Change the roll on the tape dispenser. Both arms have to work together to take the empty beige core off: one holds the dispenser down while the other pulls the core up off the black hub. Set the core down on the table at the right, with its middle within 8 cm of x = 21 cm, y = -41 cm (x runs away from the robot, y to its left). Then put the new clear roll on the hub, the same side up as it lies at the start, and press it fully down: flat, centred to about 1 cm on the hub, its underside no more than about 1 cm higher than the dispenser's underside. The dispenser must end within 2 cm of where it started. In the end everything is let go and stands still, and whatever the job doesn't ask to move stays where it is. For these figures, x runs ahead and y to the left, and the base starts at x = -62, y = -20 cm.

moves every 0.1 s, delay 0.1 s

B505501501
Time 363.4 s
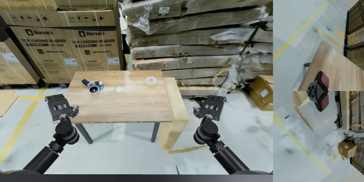C548 R623700377487563576599506512117e619653260 L371698377517562576598493483122e375653260 E500548

B509502503
B514504505
B518505507
B520506507
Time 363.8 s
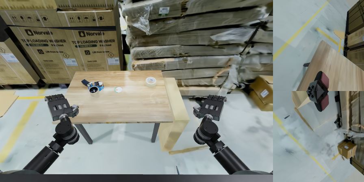C548 R623700377487563576599506512117e619653260 L371698377517562576598493483122e375653260 E500548

B521507508
B521507509
B521507509
B521507509
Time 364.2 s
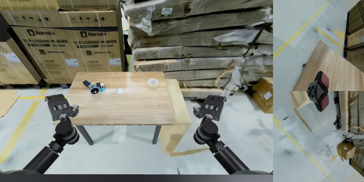C548 R623700377487563576599506512117e619653260 L371698377517562576598493483122e375653260 E500548

B521507509
B521507509
B520507509
B520507509
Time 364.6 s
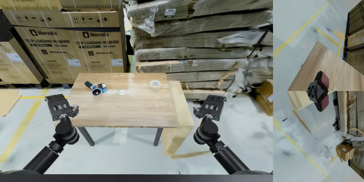C548 R623700377487563576599506512117e619653260 L371698377517562576598493483122e375653260 E500548

B520507509
B521507509
B521507509
B521507509
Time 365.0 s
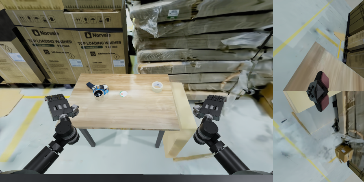C548 R623700377487563576599506512117e619653260 L371698377517562576598493483122e375653260 E500548

B521507509
B521507509
B521507509
B521507509
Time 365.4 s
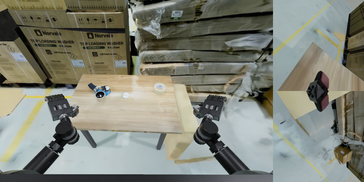C548 R623700377487563576599506512117e619653260 L371698377517562576598493483122e375653260 E500548

B521508509
B521508509
B521507509
B521507509
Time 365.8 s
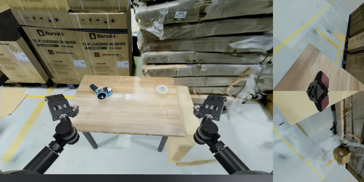C548 R623700377487563576599506512117e619653260 L371698377517562576598493483122e375653260 E500548

B521507509
B521507509
B521507509
B521507509
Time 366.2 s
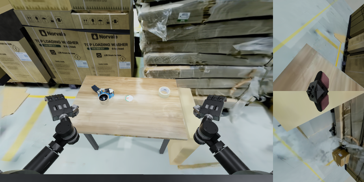C548 R623700377487563576599506512117e619653260 L371698377517562576598493483122e375653260 E500548

B521507509
B521507509
B521507509
B521507509
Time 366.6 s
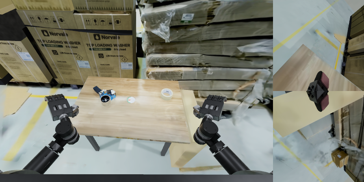C548 R623700377487563576599506512117e619653260 L371698377517562576598493483122e375653260 E500548

B521507509
B521507509
B521507509
B520507509
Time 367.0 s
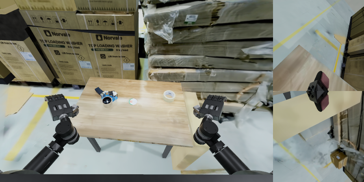C548 R623700377487563576599506512117e619653260 L371698377517562576598493483122e375653260 E500548

B520507509
B520507509
B521507509
B521507509
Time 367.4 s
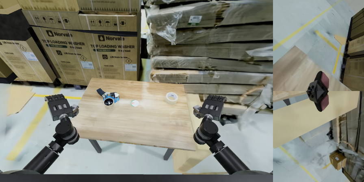C548 R623700377487563576599506512117e619653260 L371698377517562576598493483122e375653260 E500548

B521507509
B521507509
B521507509
B521507509
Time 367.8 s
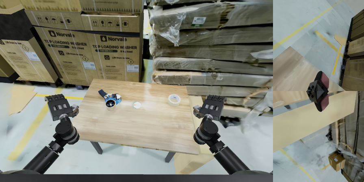C548 R623700377487563576599506512117e619653260 L371698377517562576598493483122e375653260 E500548

B521507509
B521507509
B521507509
B521507509
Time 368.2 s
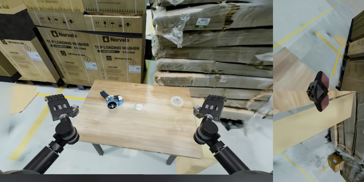C548 R623700377487563576599506512117e619653260 L371698377517562576598493483122e375653260 E500548

B521507509
B521507509
B521507509
B521507509
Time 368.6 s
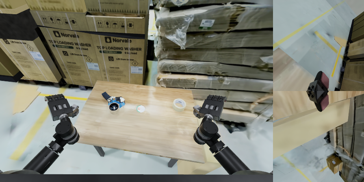C548 R623700377487563576599506512117e619653260 L371698377517562576598493483122e375653260 E500548

B521507509
B521507509
B521507509
B521507509
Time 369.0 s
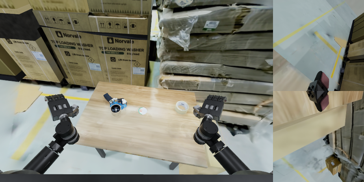C548 R623700377487563576599506512117e619653260 L371698377517562576598493483122e375653260 E500548

B521507509
B521507509
B521507509
B521507509
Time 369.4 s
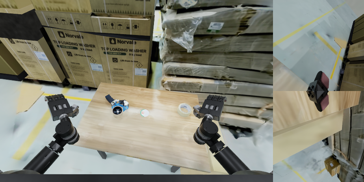C548 R623700377487563576599506512117e619653260 L371698377517562576598493483122e375653260 E500548

B521507509
B521507509
B521507509
B521507509
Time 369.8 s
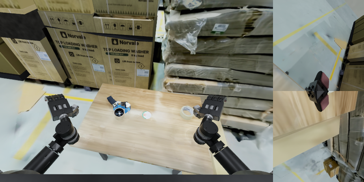C548 R623700377487563576599506512117e619653260 L371698377517562576598493483122e375653260 E500548

B522507509
B522507509
B522507509
B521507509
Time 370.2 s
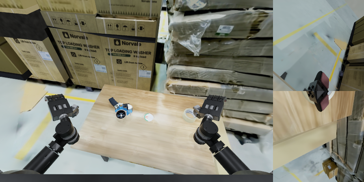C548 R623700377487563576599506512117e619653260 L371698377517562576598493483122e375653260 E500548

B521507509
B521506509
B521506510
B521506510
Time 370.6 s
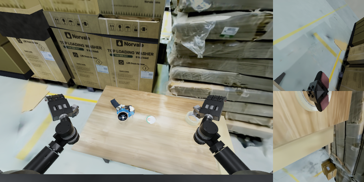C548 R623700377487563576599506512117e619653260 L371698377517562576598493483122e375653260 E500548

B521507509
B521507509
B521507509
B521507509
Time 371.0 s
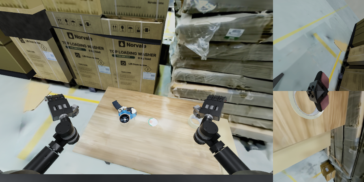C548 R623700377487563576599506512117e619653260 L371698377517562576598493483122e375653260 E500548

B521507509
B521507509
B521507509
B522507509
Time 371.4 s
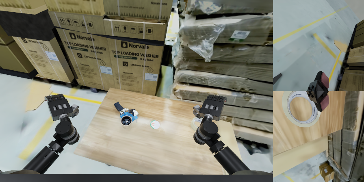C548 R623700377487563576599506512117e619653260 L371698377517562576598493483122e375653260 E500548

B522507509
B522506509
B521506509
B521506509
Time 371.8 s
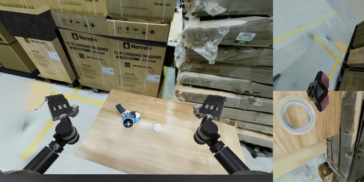C548 R623700377487563576599506512117e619653260 L371698377517562576598493483122e375653260 E500548

B521507509
B521507509
B521507509
B521507509
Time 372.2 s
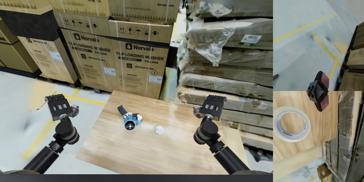C548 R623700377487563576599506512117e619653260 L371698377517562576598493483122e375653260 E500548

B521507509
B521507509
B522507509
B522506509
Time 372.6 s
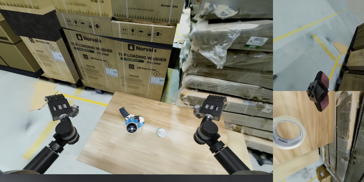C548 R623700377487563576599506512117e619653260 L371698377517562576598493483122e375653260 E500548

B522506509
B517505507
B512504505
B507503503
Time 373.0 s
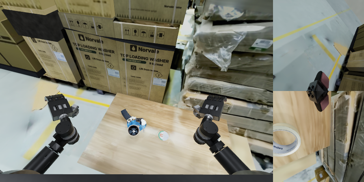C548 R623700377487563576599506512117e619653259 L371698377517562576598493483122e375653260 E500548

hold
hold
hold
hold
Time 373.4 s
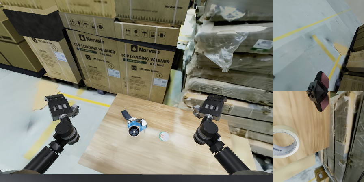C548 R623700377487563576599506512117e621653258 L371698377517562576598493483122e371653257 E500548

hold
R491499496498491498475 L512497498506513499491
R483499492495483496475 L523493496513526498491
R474499486493477495500 L529492490513534503500
R465497483491473495500 L536490489514540509500
R462497480490470493500 L536490489511540513500
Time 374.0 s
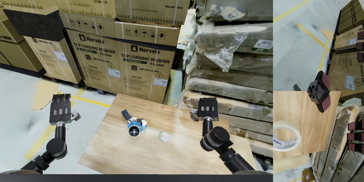C548 R610699372467573560589502546092e633652252 L387694375556546569576503435113e353650250 E500548

R460496480490467491500 L536489491507538517500
R460495480493466491500 L537487493504535519500
R460495481496465493500 L537487494501532521500e469478515
R461496481500466494500 L538486494498528518500e479482514
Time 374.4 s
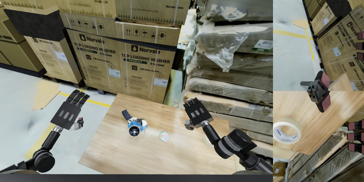C548 R590698362453584528552500586092e653645253 L405689371572561533525522406113e334640255 E500548

R462495482503466496500 L537485494496524517500
R461497481506468498500 L539484495492521512500
R462496482509470500500 L539484495488518507500
R460498480511469502500 L540485495481517508500
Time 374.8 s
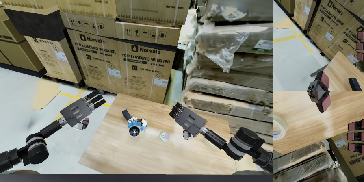C548 R571695354446583510502489599092e665636258 L424683367566576499489508401113e329632269 E500548

R460498482513469504500 L540487497476516510500
R461500481508471500500 L541488497474513511500
R460498481504473496500 L545488493471512514500e551489564
R458495484504475492500 L542491497478507514500
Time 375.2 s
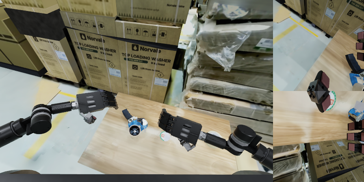C548 R553692344444583494457477587092e664634266 L440678364545577455472464411113e340622292 E500548

R457496484503477489500e483492542 L542495496480503513500
R456496491504479491500e472503532 L541499496481501513500
R455498498505483493500 L541499496482499512500e575491531
R455500504503491497500 L532499497487499509500e563500515
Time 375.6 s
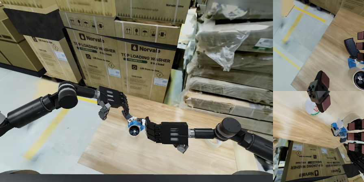C548 R533691339460590483430482569092e654632281 L457677362529567432483433428113e364615311 E500548

R455501508 L525500495490498505500
R455503509e458516508 L511500498496499502500
R455504511e455516506 L503500499e512510494
R466503508 Le512514491
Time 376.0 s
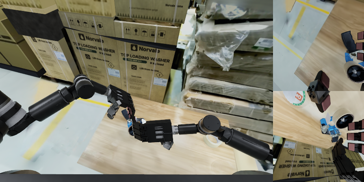C548 R514692344461590483428482567092e639636288 L463677361527563427486427433113e379615314 E500548

R477501504 L502501499
R489501502e486507497
R498500500e494507493 Le504503498
Le505505497
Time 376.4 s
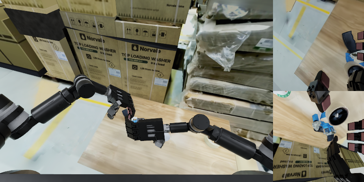C548 R509692345460590483428481567092e631638288 L463677361528562427486427433113e381618313 E500548

hold
hold
hold
R491503504500503499500 L499508500
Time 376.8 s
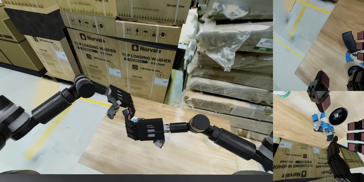C548 R509692345460590483428481567092e630639288 L464677361528562427486427433113e383619312 E500548

R483504507500506499500 L499516499499501501500
R485506504501504500500e479513488 L499515499e513511492
R489510502500503500500e479517481 L500511500e513513490
R494514500 L502509498
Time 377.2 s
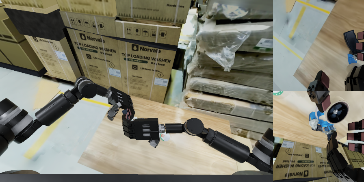C548 R503695348460591486433482572092e624642285 L463683361527562426486427434113e385621310 E500548

R498516500 L500506499
R500517500e485511485 L500506499
R500517499e483512482 L500507499e507508494
R499516498 L499504500e508507494
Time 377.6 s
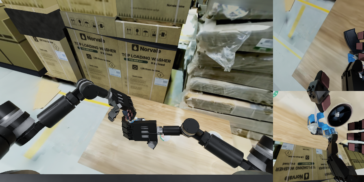C548 R503703348460591486433482572092e618646280 L463685361527562426486427433113e387623309 E500548

R499514499
R500508500
R500502500e495503495
Re496503495
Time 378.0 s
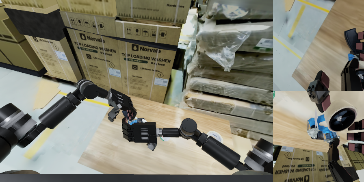C548 R503706348460591486433482572092e615647278 L463685361527562426486426434113e388624308 E500548

hold
hold
hold
R496501501501498500494
R493501501501496501494
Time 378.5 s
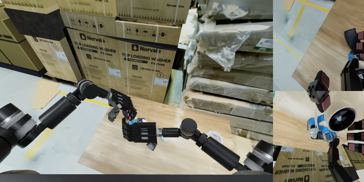C548 R502706348460591486432481571086e614648278 L463685361527562426486426434113e388624307 E500548

R493500501500498501495
R494500501499500500495
R497500500500500500488e492502497
R499500500500500500488e494503495
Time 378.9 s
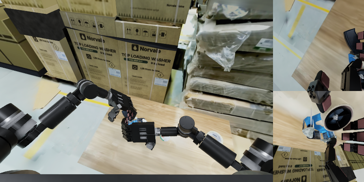C548 R500706348460590485431481570069e611647279 L463686361527562426486426434113e389624308 E500548

hold
hold
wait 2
R500500500500500500488
R500500500500500500488
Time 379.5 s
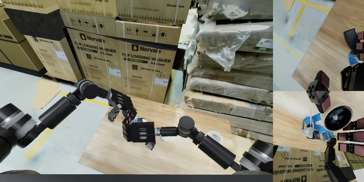C548 R499706348460590485431481570059e610648278 L463686361527562426486426434113e389624307 E500548

hold
hold
hold
hold
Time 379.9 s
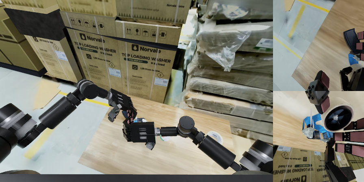C548 R499706348460590485431481570057e610648278 L463686361527562426486426434113e389624307 E500548

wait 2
R500497502
R499494503
R499492502
R500492501
R500489501501499500500
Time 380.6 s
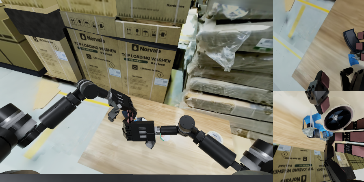C548 R499703349460590484431482570057e611647279 L463686361527562426486426434113e389624307 E500548

R501486500
R501483499500498500500
R501481498e504500501
R501482499501498500500e503500499
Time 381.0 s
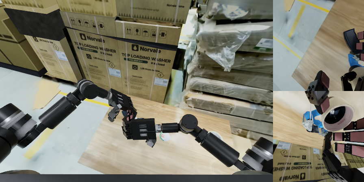C548 R499695348460590483430482569057e614646280 L463686361527562426486426434113e389624307 E500548

R500484499
R501492500
hold
hold
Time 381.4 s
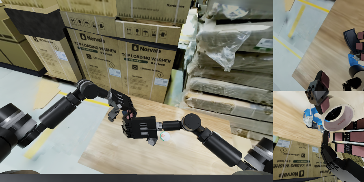C548 R499691348460590483429481568057e616647279 L463686361527562426486426434113e389624307 E500548

hold
R507499491
R515497482
R525497480
R532496480
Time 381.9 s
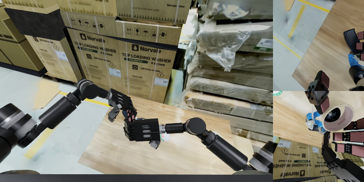C548 R506690342460590483429481567057e623648275 L463686361527562426486426434113e389624307 E500548

R543496484
R553497487
R557500484500502499500
R557502479500504499500
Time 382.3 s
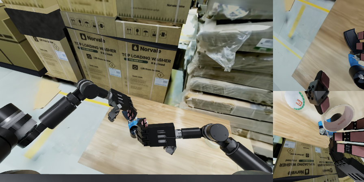C548 R527688334460590484429481568057e641647263 L463686361527562426486426434113e389624307 E500548

R557505475500504500500
R557507473500505499500
R557507471500506499500
R557506471500505499500e543476457
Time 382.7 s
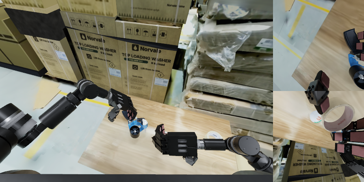C548 R551689323459591488434480573057e660641245 L463686361527562426486426434113e389624308 E500548

R558507471499505499500e541472459
R558507471500505499500
R557507471500505499500
R557507471499505500500
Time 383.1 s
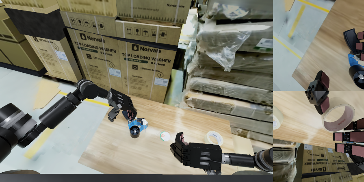C548 R576691310460591492440480577057e675628227 L463686361527562426486426434113e389624308 E500548

R558507470499505499500
R557507470499505499500
R556507471499505500500
R556507471499506499500
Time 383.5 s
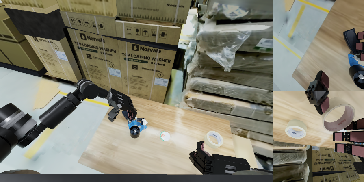C548 R601693298459591496445479581057e683615212 L463686361527562426486426434113e389624308 E500548

R544512477499504499500
R532517482499502500500
R523522488
R516528491
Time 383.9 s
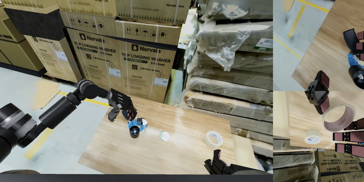C548 R617700290460591497449480583057e685609207 L463686361527562426486426434113e389624308 E500548

R510525495
R507520497
R504514499
R501510500
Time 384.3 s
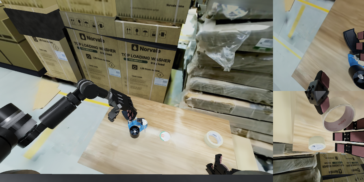C548 R620709289460591497449480584057e682614207 L463686361527562426486426434113e389624308 E500548

R500506499500500500519
R501502499499500500519
R504500499499500500516
R505500498500500500511
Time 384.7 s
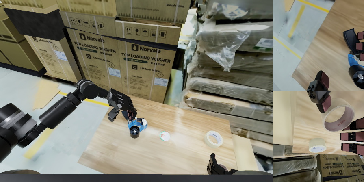C548 R621710288460591496449481584084e681615207 L463686361527562426486426434113e389624308 E500548

R505501498500500500509
R505501498500500500506
R503500499
hold
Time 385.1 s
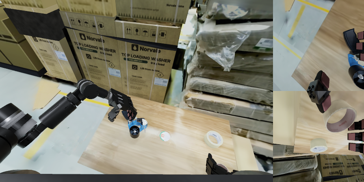C548 R623710287460591496449481584092e682614207 L463686361527562426486426434113e389624308 E500548

hold
hold
R500489500
R500478500
R501472500
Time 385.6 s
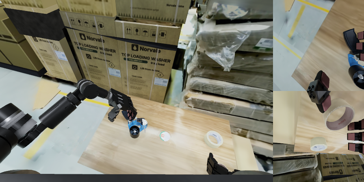C548 R623705287459591496449481584092e684610206 L463686361527562426486426434113e389624308 E500548

R501468500
R504474510500500500513
R506481519500500500513
R510489536
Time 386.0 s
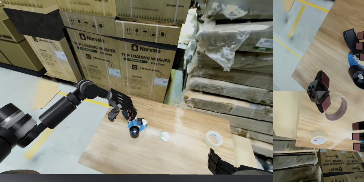C548 R624694292459591496449481584105e687605208 L463686361527562426486426434113e389624308 E500548

R514496549499500500500
R514497555500501501500
R514497556
R512498548500500501500
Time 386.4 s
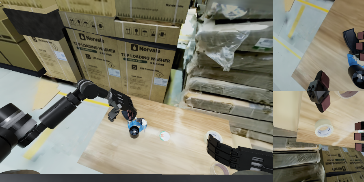C548 R630693314458591495450482585105e686612218 L463686361527562426486426434113e389624307 E500548

R510499542
R507503531
R504505520
R502503509
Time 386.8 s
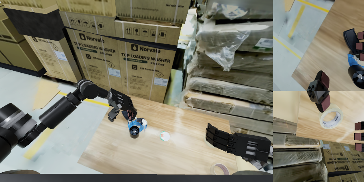C548 R634694327458591495450481584105e683619228 L463686361527562426486426434113e389624308 E500548

R500501503
hold
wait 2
R502506510
R504511521
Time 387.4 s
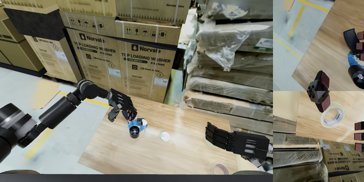C548 R635695329458591495450482584105e682622232 L463686361527562426486426434113e388624307 E500548

R502515517
R500518509
R499520504
R499522502
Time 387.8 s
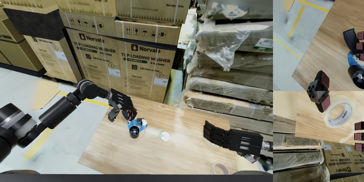C548 R635703334458591495450481584105e677627239 L463686361527562426486426434113e389624308 E500548

R499520500
R499518500
R496510502499500501494
R492502504499500501494
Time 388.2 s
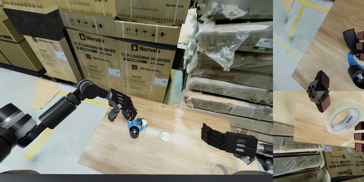C548 R634710334457590494450482585098e674630242 L463686361527562426486426434113e389624308 E500548

R493500505500500500495
R494500503500500500494
R496500501500500500489
R499501500500500500488
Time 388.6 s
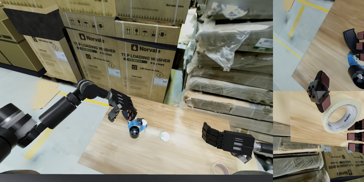C548 R632710336457590494450482585082e673631243 L463686361527562426486426434113e389624308 E500548

hold
hold
hold
R500500501500500500489
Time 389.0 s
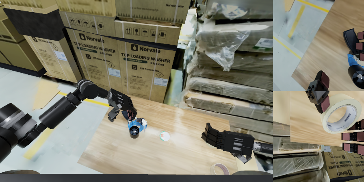C548 R632710336457590494450482585081e673631243 L463686361527562426486426434113e389624308 E500548

R500500500500500500489
hold
hold
hold
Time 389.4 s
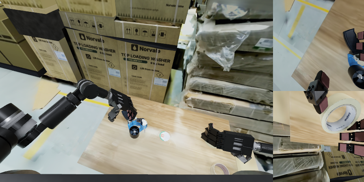C548 R632710336457590494450482585070e674631243 L463686361527562426486426434113e389624308 E500548

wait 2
R500493500
R500485500
R500476500
R500469500
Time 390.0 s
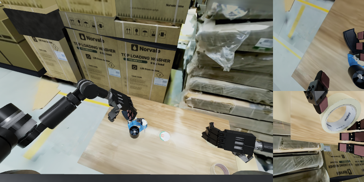C548 R632703336457590494450482585070e676628240 L463686361527562426486426434113e389624308 E500548

R501473500
R501479500
R501490500
R501498500
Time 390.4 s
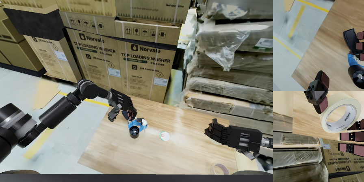C548 R632694336457590494450482585070e680624237 L463686361527562426486426434113e389624308 E500548

hold
hold
R487500501500499500500
R474499501500498500500
R456497500500496500500
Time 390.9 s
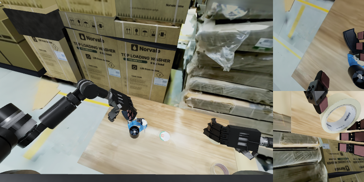C548 R626694336457590494449482584070e679625238 L463686361527562426486426434113e389624308 E500548

R444496500501495500500
R438496501501494500500
R434496501500494500500
R433494502501495500500
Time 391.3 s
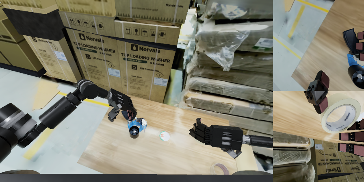C548 R600692337458590490442482580070e674630241 L463686361527562426486426434113e389624308 E500548

R434494501501495500500
R434495501501494500500
R434495502501494501500
R433494502500494501500
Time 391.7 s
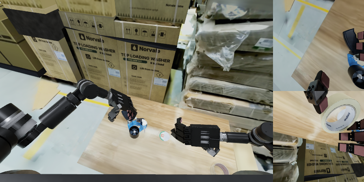C548 R571691337459590487436482575070e664638250 L463686361527562426486426434113e389624307 E500548

R433494501500494500500
R433494502501494500500
R433495502501495500500
R438496502501496500500
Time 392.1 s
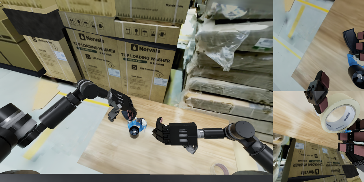C548 R542689338461591484431482570070e649644262 L463686361527562426486426434113e389624307 E500548

R442498502501497501500
R445501504
R446502504e464503523
R453502506e467501522
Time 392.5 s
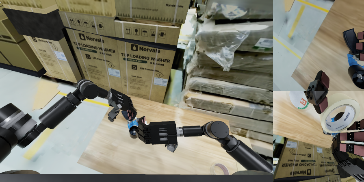C548 R518689340460590483429481568070e633647271 L463686361527562426486426434113e389624307 E500548

R460503508
R469503511
R477502514
R482502515
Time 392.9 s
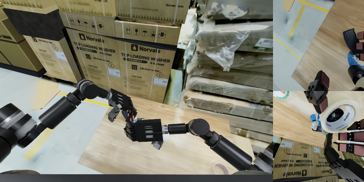C548 R504691345461590484429481568070e621646278 L463686361527562426486426434113e389624307 E500548

R485502514
R492501508
R498500501
hold
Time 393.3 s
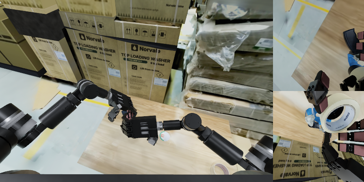C548 R500691349460590484429481568070e616645281 L463686361527562426486426434113e389624307 E500548

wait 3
R500504499
R500507497502500500500
R500509497501501500500
R500510498500502500500
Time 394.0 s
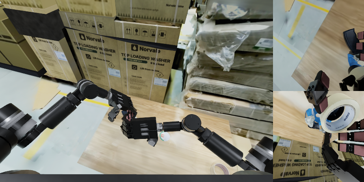C548 R500694348460591485429480568070e616646279 L463686361527562426486426434113e389624307 E500548

R499512499500505500500
R499515498500507500500
R499517497500506500500e489510480
R500518497499506500500e488509481
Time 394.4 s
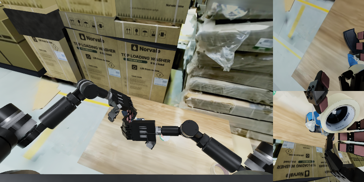C548 R500700348460591489435480574070e614649275 L463686361527562426486426434113e389624307 E500548

R499514498499504500500
R499511499
R500508500
R500507500
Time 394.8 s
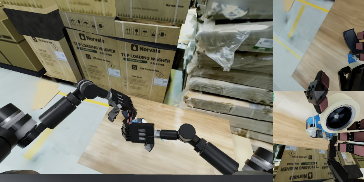C548 R500705347459591490438480576070e611651271 L463686361527562426486426434113e389624307 E500548

R500506500
R500506499
R500503499
hold
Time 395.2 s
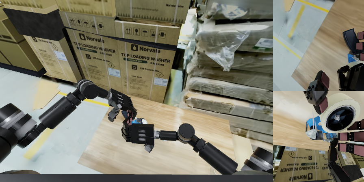C548 R500707347459591490438480576070e610651271 L463686361527562426486426434113e389624307 E500548

hold
hold
R501501500500500500518
R502501500500500500518
R504500499500500500516
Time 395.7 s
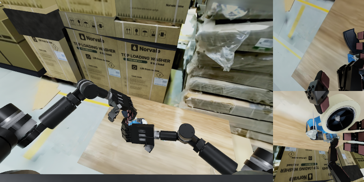C548 R500707347459591490438481576087e611651271 L463686361527562426486426434113e389624307 E500548

R505500499500500500512
R505501499500500500509
R505500499500500500505
R503488500 L500492501
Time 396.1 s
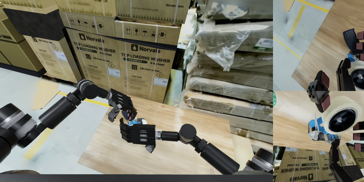C548 R502707346459591490438481576105e613651270 L463686361527562426486426434113e388624308 E500548

R501477500 L500485503
R502473500 L497483505
R503473500 L494484504
R518479497 L481485505
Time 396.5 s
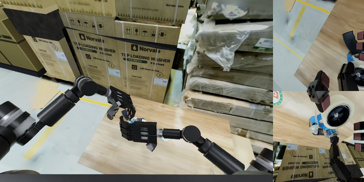C548 R503696346459591489438481576104e618651269 L462679362527562426486426434113e386622309 E500548

R533485493 L470485506
R542490490 L465485506
R546491489 L464485506
R536494492 L473489505
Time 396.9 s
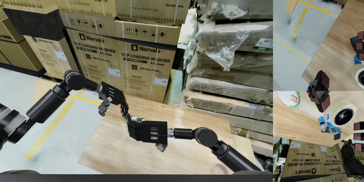C548 R520690341459591490438481576104e630650265 L447672364526562426486426434113e378620310 E500548

R524496495 L481492504
R512498497 L491496502
R503500499
hold
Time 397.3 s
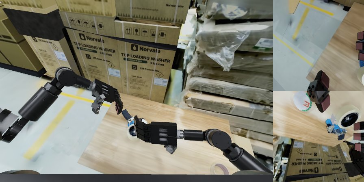C548 R526689340459591490438481576104e637649262 L442670365527562426486426434113e373619310 E500548

hold
hold
hold
hold
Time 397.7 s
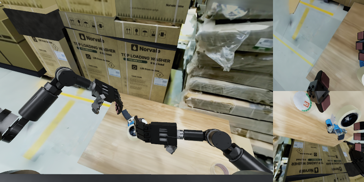C548 R526689340459591490438481576104e637649262 L442670365527562426486426434113e373619310 E500548

hold
hold
hold
hold
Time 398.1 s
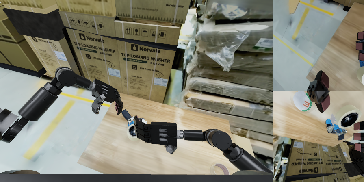C548 R526689340459591490438481576104e637649262 L442670365527562426486426434113e373619310 E500548

hold
hold
hold
hold
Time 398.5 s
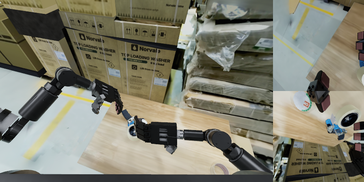C548 R526689340459591490438481576104e637649262 L442670365527562426486426434113e373619310 E500548

done
